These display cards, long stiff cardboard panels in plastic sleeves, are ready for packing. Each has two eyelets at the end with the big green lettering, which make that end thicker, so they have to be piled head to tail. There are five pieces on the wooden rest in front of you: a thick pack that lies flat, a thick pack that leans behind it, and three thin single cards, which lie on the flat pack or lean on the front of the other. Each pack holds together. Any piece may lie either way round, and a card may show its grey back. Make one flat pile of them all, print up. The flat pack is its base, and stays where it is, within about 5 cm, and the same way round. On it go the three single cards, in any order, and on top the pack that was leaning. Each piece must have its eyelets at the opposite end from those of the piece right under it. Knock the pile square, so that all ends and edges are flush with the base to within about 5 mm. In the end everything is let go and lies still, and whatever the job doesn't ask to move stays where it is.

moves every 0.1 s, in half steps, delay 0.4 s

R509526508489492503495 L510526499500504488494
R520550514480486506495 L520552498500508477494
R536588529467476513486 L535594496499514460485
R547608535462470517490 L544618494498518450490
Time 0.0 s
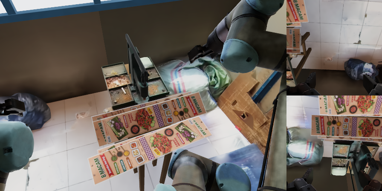C548 R556611393483587546406500465088 L398617330484589542406499465087

R556624543462466521483 L545636492499520443481
R559622542464468525491 L543636491500520446490
R560620543467472527484 L540636492500520446482
R560620543468472530491 L542636493499520448491
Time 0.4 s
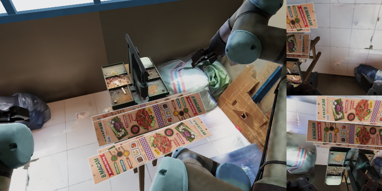C548 R560622396474591531411490456079 L402629329502591542405516471077

R560620543473474533484 L542636493500520446482
R560620543476476537491 L543636491500520446490
R559620542478478540484 L543634491499520443480
R558620544477478542491 L545634492497520442489
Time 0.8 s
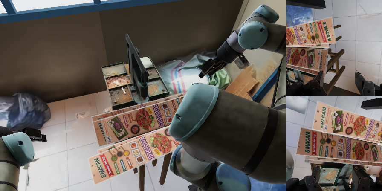C548 R571645404456590503425465445061 L410654327539584539414548483058

R556622543480480549482 L550630491498520441486
R553622544480482553489 L552626492498522438500
R543620537483486560490 L552606494498522441500
R536614533483490562500 L549590497499520443500
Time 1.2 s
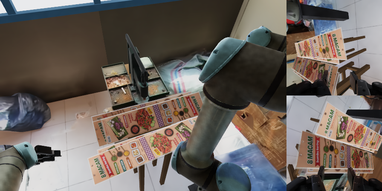C548 R582667412437575481445440442045 L419679326570564531434575493039

R517598522486496566500 L548566498499518451500
R504584516489500565500 L545552499500516453500
R484556504491504558500 L538532502499514462500
R479540497494508548500 L532522501500510469500
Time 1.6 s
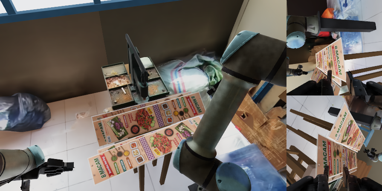C548 R591689419419546465477419446030 L428701324593532519467595498030

R471518490497506528500 L531510502500506484500
R469510489498504515500 L531504502500502493500
R476502493 L521500503
R489498498 L508500502
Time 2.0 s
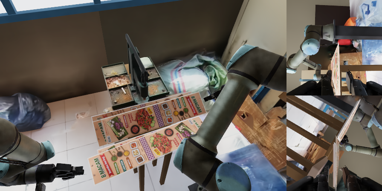C548 R590703421407506464513413453030 L437710324600503508497600500030

hold
hold
hold
hold
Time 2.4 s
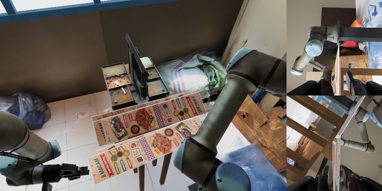C548 R586705420406499465518413453030 L441711324600500507500600499030

R483500494500500500492 L521500501502500501492
R463500487500500500492 L540500503502500501492
R458500484500500500489 L545500504500500500489
R468500488500500500495 L533500504
R485500493 L516500500
R492500498 L507500500
R500500500500500500482 L500500500500500500481
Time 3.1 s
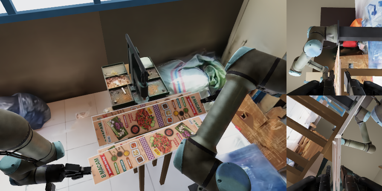C548 R581705418406499465518413453022 L446711325600500507500600500022

R500500500500500500482 L500500500500500500481
R500500500500500500483 L500500500500500500482
hold
hold
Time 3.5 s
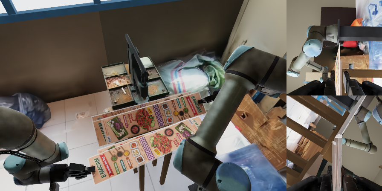C548 R579705417406499465518413453018 L448711325600500507500600500018

hold
R500494500495500497497 L500496504
R500486500489500496497 L499494509500502500497
R501472498476500490497 L502494520500506500497
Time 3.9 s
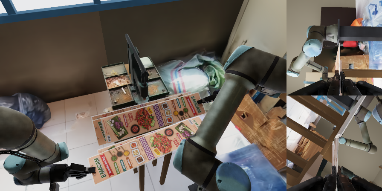C548 R579705417406499465518413453003 L448711325600500507500600500003

R500464496467500489497 L503498525500508500497
R515464455455498485497 L504500528500508500497
R531470418452498483498 L502502527
R535494383455498482497 L501504517
R529516378460498485498 L501506510498502499497
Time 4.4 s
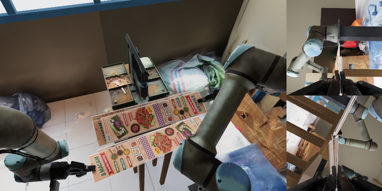C548 R579701417406499465515409462003 L448710327600500505500600500003

R516536388473498491497 L501506503498502499519
R511542408483500494497 L500504500498502499519
R502538438494500499498 L499502497500500500519
R501530456 L500502500500500500508
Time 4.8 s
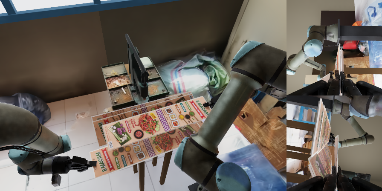C548 R584699399407499464504400493003 L449710332600500503500600500003

R499516478
R499508490
hold
hold
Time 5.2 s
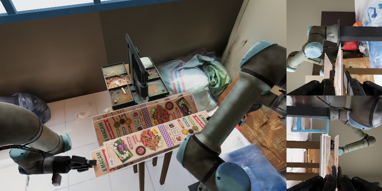C548 R586705387407499464501400500003 L449711332600500502500600500021

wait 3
R498512499499500497497 L479500499
R498522499500500493498 L462500498
R498526499500500493498 L433494522515500507500
R500518500 L421490550529502513500
R500508500500500500520 L430482596541502518506
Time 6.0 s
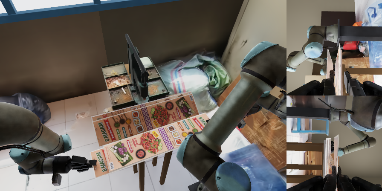C548 R585707385407499464501400500003 L448711332600500502500600500021

R500504500500500500520 L453476621539502517506
R502502501500500500520 L482472634539500517508
R502500501500500500509 L493474631538502514500
L516482601538502514500
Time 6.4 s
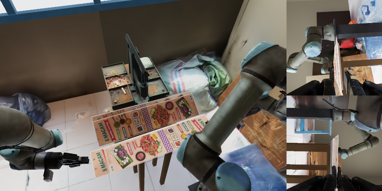C548 R585710384407501464498400500003 L437710338600505502495599511022

L527492575537502513500
L539500533521500508500
L536500514510500503500
L538504502
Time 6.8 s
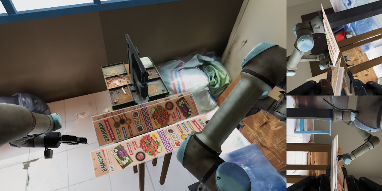C548 R585710384407501464499400500023 L433706361599514503486593535030

L543504502
L542504504
L537502501
L520500502
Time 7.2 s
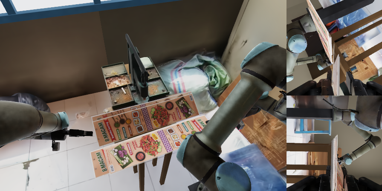C548 R585710384407501464499400500023 L439706368598518505482587546030

L509498501
hold
hold
hold
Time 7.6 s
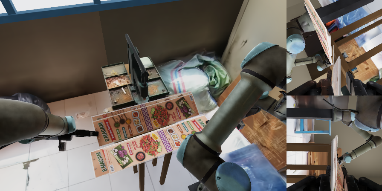C548 R585710385407501464498400500023 L446707368598518505482587546030

L499500502
hold
L499502502
L499504502
L499506502
L499506502
L499506502
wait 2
L500500500
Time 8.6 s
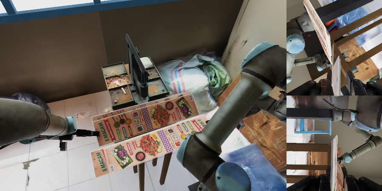C548 R585710385407501464498400500023 L447707369598518505482586547030

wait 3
R516500505 L498500499
R532500512 L496502500
R540502515 L486502496
R534502513 L476502493
R519502507 L469500489
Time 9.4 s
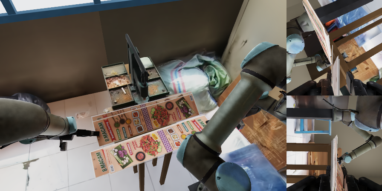C548 R586710385407501464498400500023 L446708369598518505482586547030

R508502502 L469500489
L469500489
L472500488
L480498490
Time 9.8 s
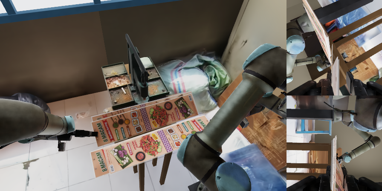C548 R592710387407502464498400500023 L443708368598518505482586547030

L491496492
L501486491
L506476487
L503480490
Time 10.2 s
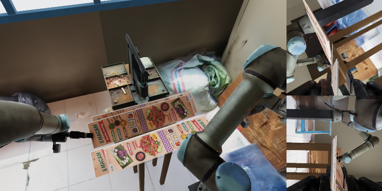C548 R592710387407501464498400500023 L438708366598518505482586547030

L502490497
hold
hold
L504498500500500500488
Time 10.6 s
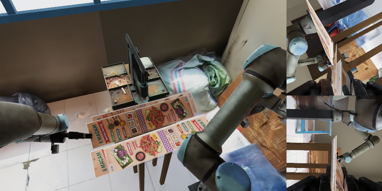C548 R592710387407501464498400500023 L439705364598518505482586547030

L508498502500500500488
L508498502500500500470
L503498502500500500481
L500498500500500500482
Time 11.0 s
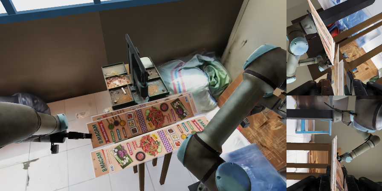C548 R592710387407501464498400500023 L439705364598518505482587547030

hold
hold
hold
L500490500495500497497
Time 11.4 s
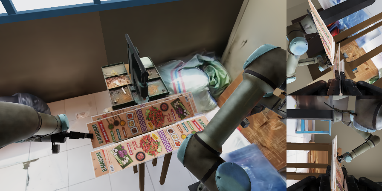C548 R592710387407501464498400500023 L440705364598518505482587547002

L502484501490500494497
L501470498475500487497
L504462493465500484497
L519466449453500481497
L532474407450498482497
L527496369455498482497
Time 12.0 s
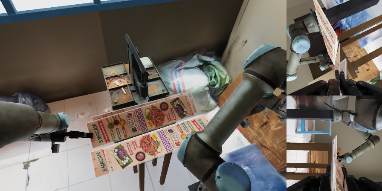C548 R592710387407501464498400500023 L440702364599515504485590541002

L511514362464498486497
L492534374477500491497
L485542393484500495497
L484538430494500499497
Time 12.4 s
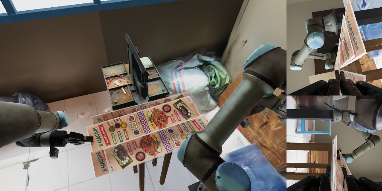C548 R592710387407501464498400500023 L443697353600505501495599515002

L487532448
L494518475
L497510489
hold
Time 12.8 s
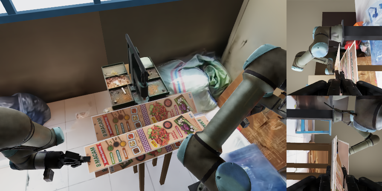C548 R592710387407501464498400500023 L442703330600499502501600500002

hold
hold
hold
hold
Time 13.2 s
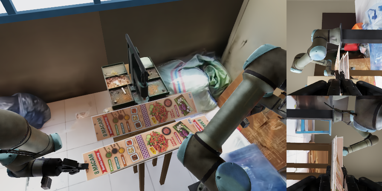C548 R592710387407501464498400500023 L441706327600499502501600500002

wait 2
L498512499498500499497
L495524497
L496526495
L498518496
L500508500
hold
L500500500500500500519
L498500499498500499519
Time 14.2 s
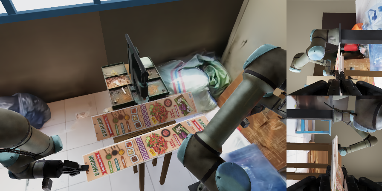C548 R592710387407501464498400500023 L441709327600499502501600500002

L498500499498500499519
L498500499500500500508
hold
hold
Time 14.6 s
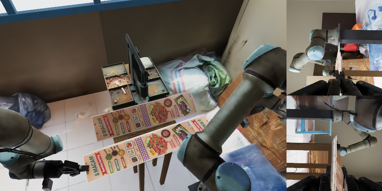C548 R592710387407501464498400500023 L441710327600499502501600500008

hold
hold
L478498501
L456500499
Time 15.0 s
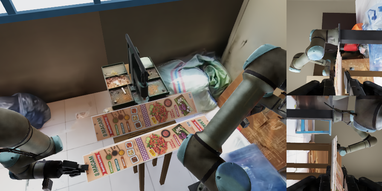C548 R592710387407501464498400500023 L441710326600499502501600499021

L429492532512506507500
L419486561524510514500
L438470607529512518505
L463462627527510517505
L491456646524510514507
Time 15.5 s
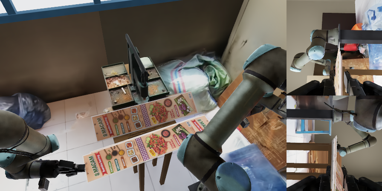C548 R592710387407501464498400500023 L435709327600499501501600501021

L497458648525510513500
L513460645526510511500
L523466644526510511500
L542476621528510512500
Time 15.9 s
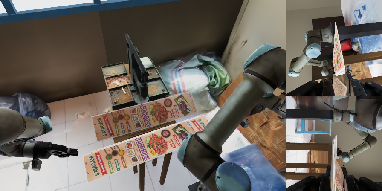C548 R592710387407501464498400500023 L425704346599510495491598518026

L551484598529510513500
L553498551521508508500
L548504522513504506500
L529508499
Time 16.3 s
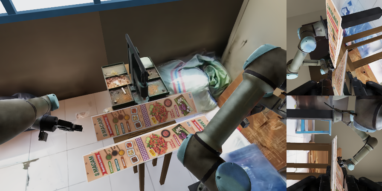C548 R592710387407501464498400500023 L428696376597520491484592537028

L514502499
hold
hold
L522504499
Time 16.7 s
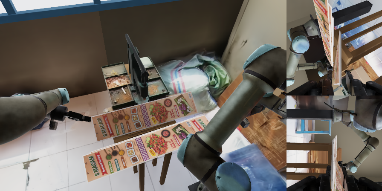C548 R592710387407501464498400500023 L436696382596525490482587546028

L542510497
L549512497
L539508498
L522504499
L509502501
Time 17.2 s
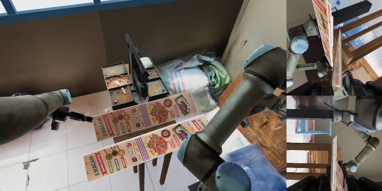C548 R592710387407501464498400500023 L439697382596526490482587547028

L500500500500500500471
L500500500500500500471
L500500500500500500472
L500500500500500500487
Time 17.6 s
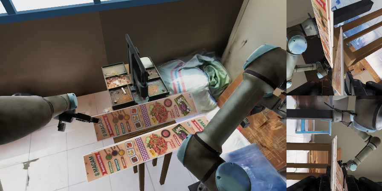C548 R592710387407501464498400500023 L445698382596526490482587547028

L500500500500500500489
L500500500500500500489
R512488526504492493500 L500494500494500494489
R522476553508484486500 L500488500489500491490
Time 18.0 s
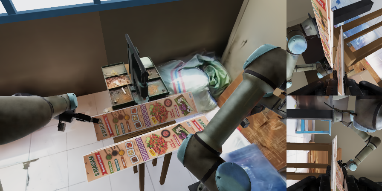C548 R592710387407501464498400500023 L445698382596526490482587547011

R526448593516470477500 L501482494475500483490
R522430611521462473500 L504480486465500481490
R505412620526458469500 L518480450452500478490
R490408613526460469500 L531480418447500480490
R465398600526462472500 L540456398456500488490
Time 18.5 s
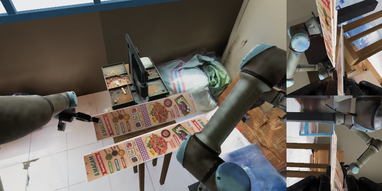C548 R595708393410507458493400497023 L445697381597521489485589542011

R453392593527462474500 L539426404468500495490
R434386575529464480505 L529386436480500514490
R426386565529464480505 L519368465483500525490
R413386548529468483506 L515354479487500534490
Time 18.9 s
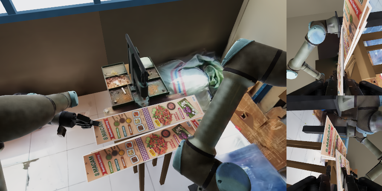C548 R594690417429534438477406475023 L450692369599503485499599511011

R407386538528470484500 L517354475488500532490
R402384520527472486500 L519352472488500532490
R399386509526472488500 L518352474486500531490
R397386496528474489500 L519352472485500533490
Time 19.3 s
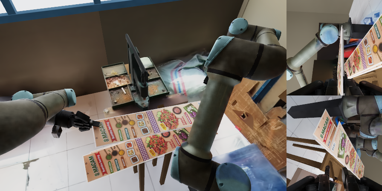C548 R581670429450554432473416453028 L454669360598514484486599499011

R395388488527474490500 L520352475487500534490
R395390476526476492500 L521352477486500536490
R395392469525476494500 L519352481486498536490
R398394457525478497500 L516350489483498539490
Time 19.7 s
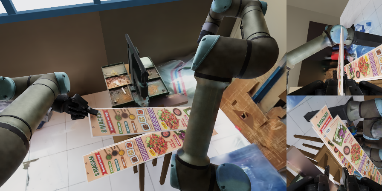C548 R562649432466568435477427435028 L457641355593532482466593491011

R398394452525478497500 L512350496482498541490
R401398443524480498500 L513350501480500544490
R402398438524480498500 L514352504481500547490
R407400430523480500500 L516362505479500550490
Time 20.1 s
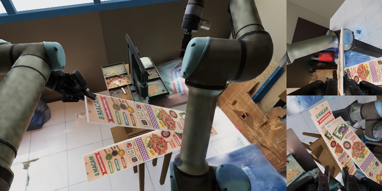C548 R543630427479579443486440422028 L461614351583551479445582482011

R407400425523482500500 L516374505478498552490
R411404419522482502500 L509404501471482543490
R412406414522482502500 L504430498470468534490
R418408408521482503500 L494456494469454524490
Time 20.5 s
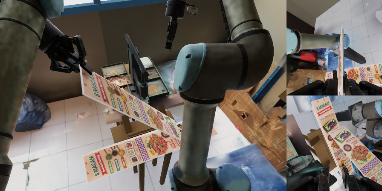C548 R525611416487587453496453412028 L463586351565571471424559473011

R421408403521482503500 L495466492474450519490
R425408399523484505500 L492484490476446516490
R428410396522482506500 L493490489479446515490
R434412392522484506500 L490496485481444512490
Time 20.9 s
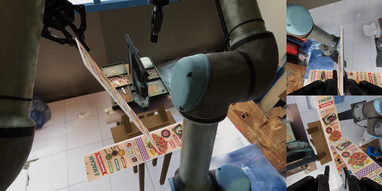C548 R508594400491593465507465407028 L464570351552579467419533451011

R437414387519482507500 L491494483483444513490
R442416383519484507500 L494496480487442511490
R446416381520484510500 L495494481488442512490
R454422383520486510500 L496496479489440510490
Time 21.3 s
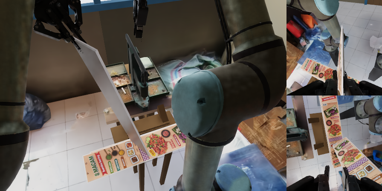C548 R496580384491596475517477404028 L463568349554580473436518426011

R459426386517484510500 L498496480489440510490
R468440406514488508500 L501496479492440509490
R477452423510490506500 L502496478493442508490
R488478458505496503500 L505496477496442507490
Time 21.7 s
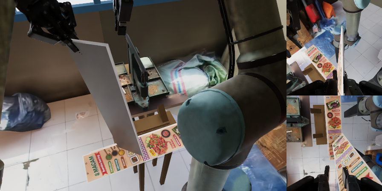C548 R484563360487598487529492405028 L461567346555583489471506404011

R497496482 L506498478497442505490
R500506500 L506498483497450505490
L506498487498458503490
L504498493499478502490
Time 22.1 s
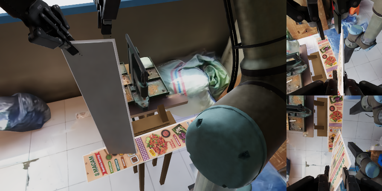C548 R480555346484598493536499407028 L461567342553585503504501400011

L502500497500490500490
hold
hold
hold
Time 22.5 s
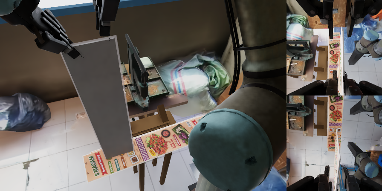C548 R479555345484598493536499407028 L462566339547587517534500406011

hold
R497520498
R493540496
R491556495
R491556495
R495542497
R497528498
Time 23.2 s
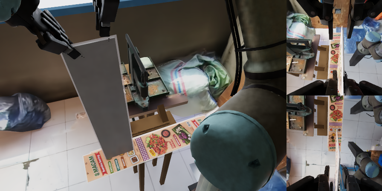C548 R479557345484598493536500407028 L462566339547587518536500407011

R500510500
R500506500
R500500500500500500472
R500500500500500500472
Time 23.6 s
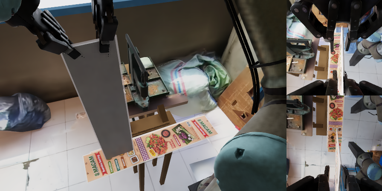C548 R478566345484598493536500407028 L462566339547587518536500407011

R500500500500500500473
R500500500500500500486
R500500500500500500490
R500500500500500500490
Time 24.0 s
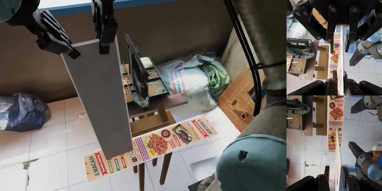C548 R478567344484598493536500407021 L462566339547587518536500407011

R500500500500500500490 L500500500500500500523
L500498500500500500523
R502500501500496500490 L490482497500500500523
R502502504500490500490 L482464491500500500514
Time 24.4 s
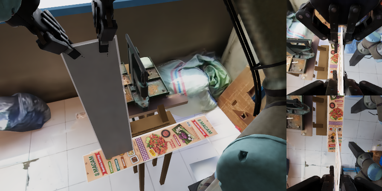C548 R478567344484598493536500407011 L462566339547587518536500407011

R511502509501476503490 L469448486489500498500
R516504516500462504490 L461444483479500497500
R523504521499450506490 L455488482463498492492
R524504522498444508490 L455534482454496487492
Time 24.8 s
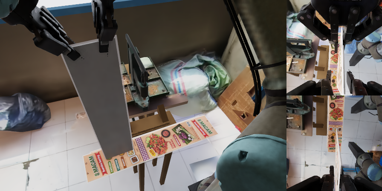C548 R478567345484598493537500407011 L462564339547587518536500407032

R526504523498442511490 L458578481455494485488
R528504524498442511490 L460590485460494485500
R529506525500442512490 L464602486467494485493
R531506526502442513490 L466602487472494485500
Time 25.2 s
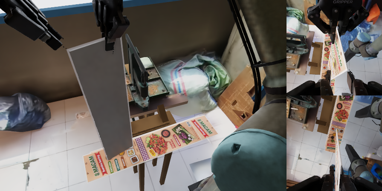C548 R481567348483598488563501422011 L453560335551586501537479409026

R534508525503442514490 L469604486476494486495
R537508524502442515490 L469602486478494487500
R543510526504442516490 L472604488478492487495
R547510526503444518490 L474604489479492488500
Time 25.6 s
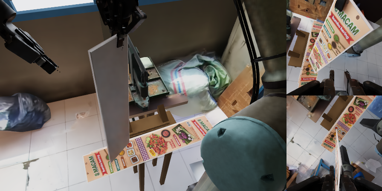C548 R487568352481596481587507451011 L446578333559579484537456419019

R558514528504446521490 L476606490480492486495
R562518528504446524490 L475604492482492487500
R572530532507448527490 L475606492482490487500
R574538533506450529490 L476606493482490487500
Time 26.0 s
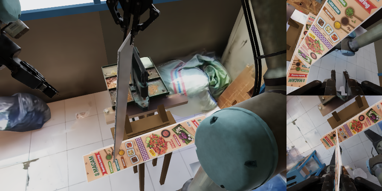C548 R493569357480595477597516482011 L442595331566572477537443427015

R589552538504460533490 L477606491483490485500
R599562541500468535490 L479606492485490486500
R610576543495484535490 L479608492485490486494
R609582544491494534490 L479608492485490486494
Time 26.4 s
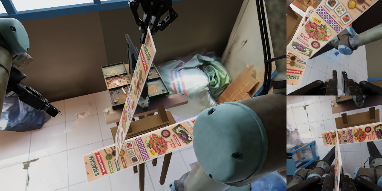C548 R505573362474592472594531516011 L437615329573563473535432436011

R607590543488500532490 L481608493483490485492
R605594542487500534490 L481606493485488486500
R600602539488500532490 L483606494485488486500
R597606537488500532490 L484608492486486485500
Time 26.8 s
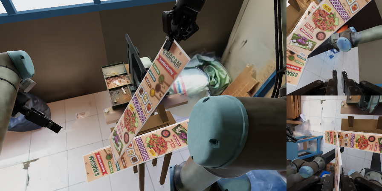C548 R526587371458584465579553531011 L433637327581552472532421447005

R590612536488500532490 L485608493484486484500
R589616535488500532490 L485608493484486484500
R583620533489500531490 L487608494484484484490
R579622531489500531490 L490608494484484484496
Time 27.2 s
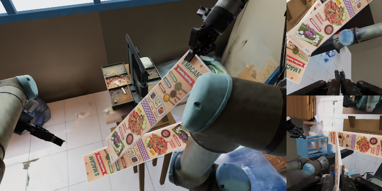C548 R545606378442570459566570526011 L429657326587541474528414458003

R574624528487500529490 L491608495483482482497
R572628527487500529490 L493608496483480482500
R569632525487500529490 L498610496480476479500
R565634523489500531490 L501608498480474479500
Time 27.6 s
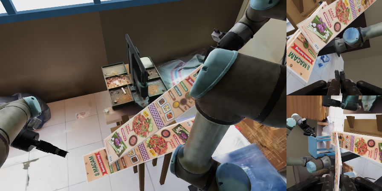C548 R561627385429554455551584520011 L427677325594529480522407469000

R559634522490500529490 L510598499478472478500
R558636521490500529490 L516586500477470477500
R551638519488500528490 L521558501480472479500
R548640517489500531490 L521538503483476482500
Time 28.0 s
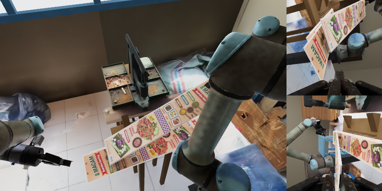C548 R572648389421538451536592514011 L426695325598517489515403482000

R541636509490500529490 L524514503490486489500
R538632499490500529490 L528508503494494494500
R530612490491500523490 L521500501
R524594487491500518490 L512500500
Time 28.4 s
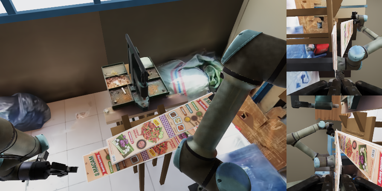C548 R584676394416518449517598506011 L429709325600502508502400498000

R518566485494500513490
R514550488496500511490
R507524492499500506490
R502510497
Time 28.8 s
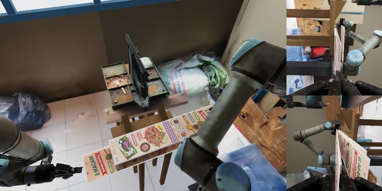C548 R589696393414503449503600501011 L433710325599500511500400500000

hold
hold
hold
R507508492
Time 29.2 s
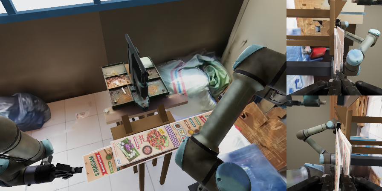C548 R592704391414497449497600499011 L433710325599500511500400500000

R515514483
R518522483
R513520487498502499490
R506516494
R502510497
R500506500500500500519
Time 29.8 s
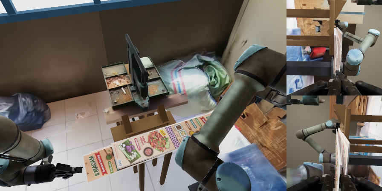C548 R593705390414497449497600499011 L433710325599500511500400500000

R500504500500500500519
R500502500500500500519
R500502500500500500511
hold
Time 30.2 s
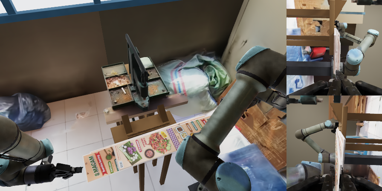C548 R594708388414497449497600499011 L433710325599500511500400500000

hold
hold
hold
R517500510
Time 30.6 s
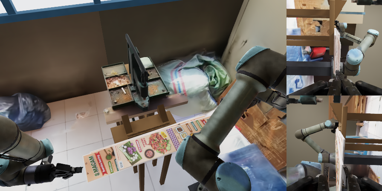C548 R594708388414497449497600499030 L433710325599500511500400500000

R536502522
R557504530500506500483
R562508528501514498483
R545510511502524497471
R520510494501530494484
R490506482500520496488 L506500501
R476500486501508498500 L510500503
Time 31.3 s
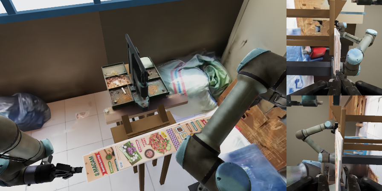C548 R603709393412498452498600499016 L433710325599500511500400500000

R458498484 L531500511
R449498481 L548500517
R439498477 L563500519
R437498476 L562502521
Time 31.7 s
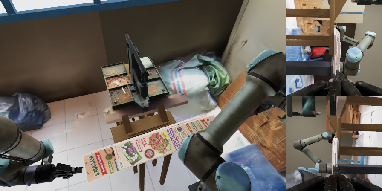C548 R604711391407500464500600500000 L434710325599500510500400501000

R441496478 L556502520
R444496480 L548500517
R455498485 L533500511
R465498488 L524500507
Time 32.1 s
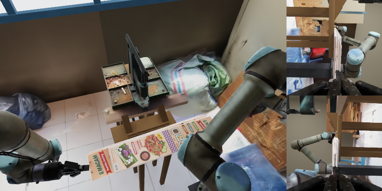C548 R595711387407500464500600500000 L443710328599500510500400500000

R483498494 L510500503
R492498498 L503500502
hold
hold
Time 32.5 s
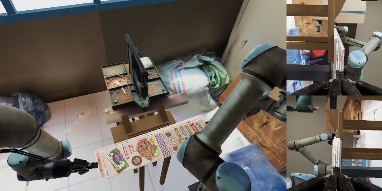C548 R585711384407500464500600500000 L451710331599500510500400500000

L501500503
R498498499
hold
R497498501 L502500501
R497500501 L503500502
R496500500
hold
R500500500 L500500500
hold
R502500501 L498500499
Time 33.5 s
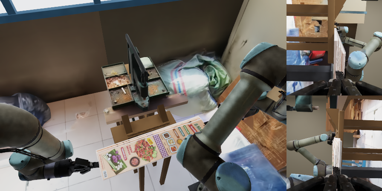C548 R583710383407500464500600500000 L452710331599500511500400500000

hold
R509500494 L496500484
R515500486 L496500467
R524500472 L503500448
R527500463 L511500439
R527500455 L517500433
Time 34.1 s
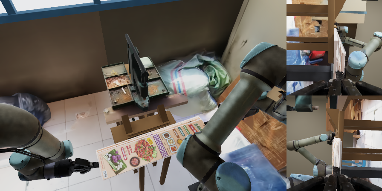C548 R583710383407500464500600500000 L452710331599500511500400500000

R525500454 L517500433
R522500455 L521500434
R523500453 L521500434
R523500453 L531498441
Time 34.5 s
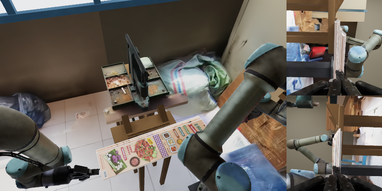C548 R588710377407500464500600500000 L453710320599500511500400501000

R523500453 L537498450
R509500454 L545500483
R498500452 L548500510
R478500466 L532500529
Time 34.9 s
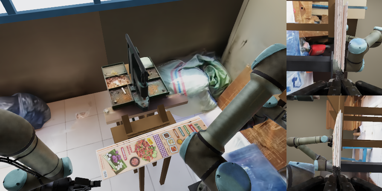C548 R592710369407500464500600500000 L457710308599500511500400500000

R468500479 L514500527
R465500495 L495500523
R472500504 L492500521
R483500513 L490500517
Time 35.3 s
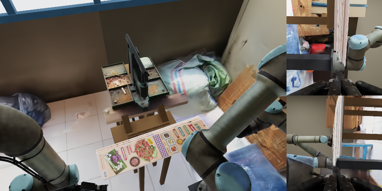C548 R592710361407500464500600500000 L465710307599500511500400500000

R488500516 L491502518
R494500517 L492502516
R494500517 L492502516
R494500517 L492500516
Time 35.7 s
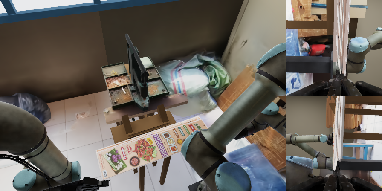C548 R586710361407500464500600500000 L464710312599500511500400500000

R493500519 L492502516
R496500511 L495502509
R499500506
hold
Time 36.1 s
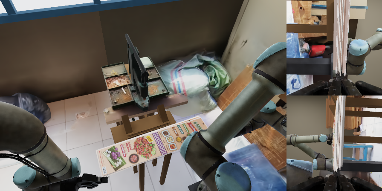C548 R585710363407500464500600501000 L463710315599500511500400500000

hold
hold
L500500500
hold
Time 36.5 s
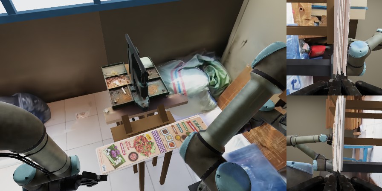C548 R585710365407500464500600500000 L462710317599500511500400500000

R499500502 L499500502
R498500503 L498500503
hold
R500500500 L500500500
hold
R501500498
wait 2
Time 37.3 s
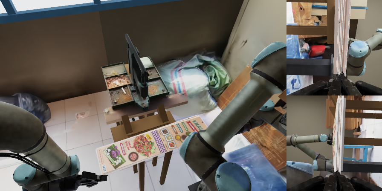C548 R585710365407500464500600500000 L462710317599500511500400500000

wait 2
R509500496 L495500492
R518500494 L493500484
R535500505 L475500480
R545500515 L458500484
R534500537 L453500509
R512500549 L462500533
R489500561 L472500551
R481500559 L477500554
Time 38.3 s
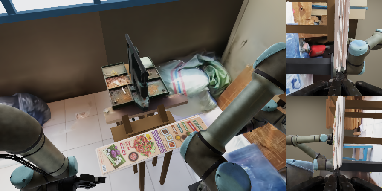C548 R589710365407500464500600500000 L459710314599500511500400500000

R478500557 L481500551
R477500554 L483500551
R476500544 L490500543
R475500534 L496500537
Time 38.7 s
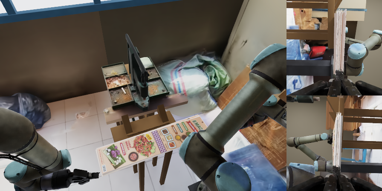C548 R591710374407500464500600500000 L452710321599500511500400500000

R478500517 L506500525
R480500506 L513500517
R488500500 L510502506
R496500500 L506502501
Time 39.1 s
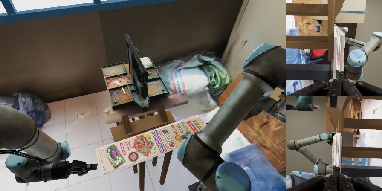C548 R586710384407500464500600500000 L449710330599500511500400500000

hold
hold
hold
R500500500
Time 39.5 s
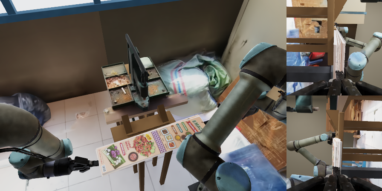C548 R583710385407500464500600500000 L451710333599500511500400500000

R498500499
L503500499
R497498498
L502500501
R496500500 L502500501
L503500502
hold
R500500500 L500500500
hold
R502500501 L498500499
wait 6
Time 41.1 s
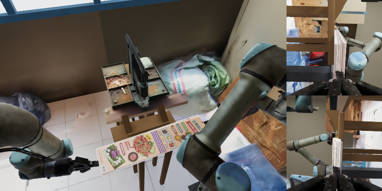C548 R583710385407500464500600500000 L451710332599500511500400500000

hold
R525500508 L476500490
R548500517 L452500483
R584486532500500500521 L416486468500500500521
R600472539500500500521 L400472461500500500521
R595440536500500500540 L406438462500500500540
R574418528500500500537 L426414472500500500535
R544418517500500500539 L454416484500500500538
R531434511501500498532 L468434490500500500530
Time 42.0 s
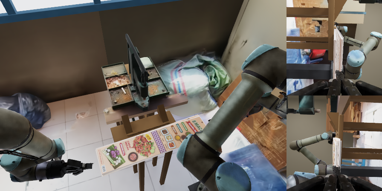C548 R596708390407500464500600500012 L438708327599500510500400500012

R511466504501500498520 L489466496500500500518
R508484502501500498509 L497484498502500501506
hold
hold
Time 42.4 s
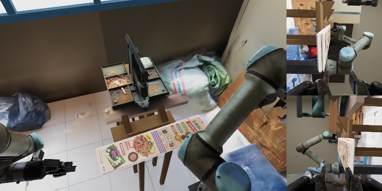C548 R606696393407500464499600500046 L428696323599500511499400501047

hold
hold
hold
hold
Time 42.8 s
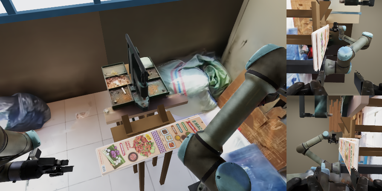C548 R607693394407500464500600501061 L427693323599500510500400500059

hold
hold
hold
hold
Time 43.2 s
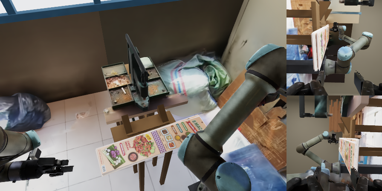C548 R607693394407500464500600501061 L427693323599500510500400500059

hold
hold
hold
hold
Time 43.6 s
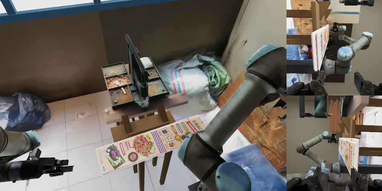C548 R607693394407500464500600501060 L427693323599500510500400500059

done
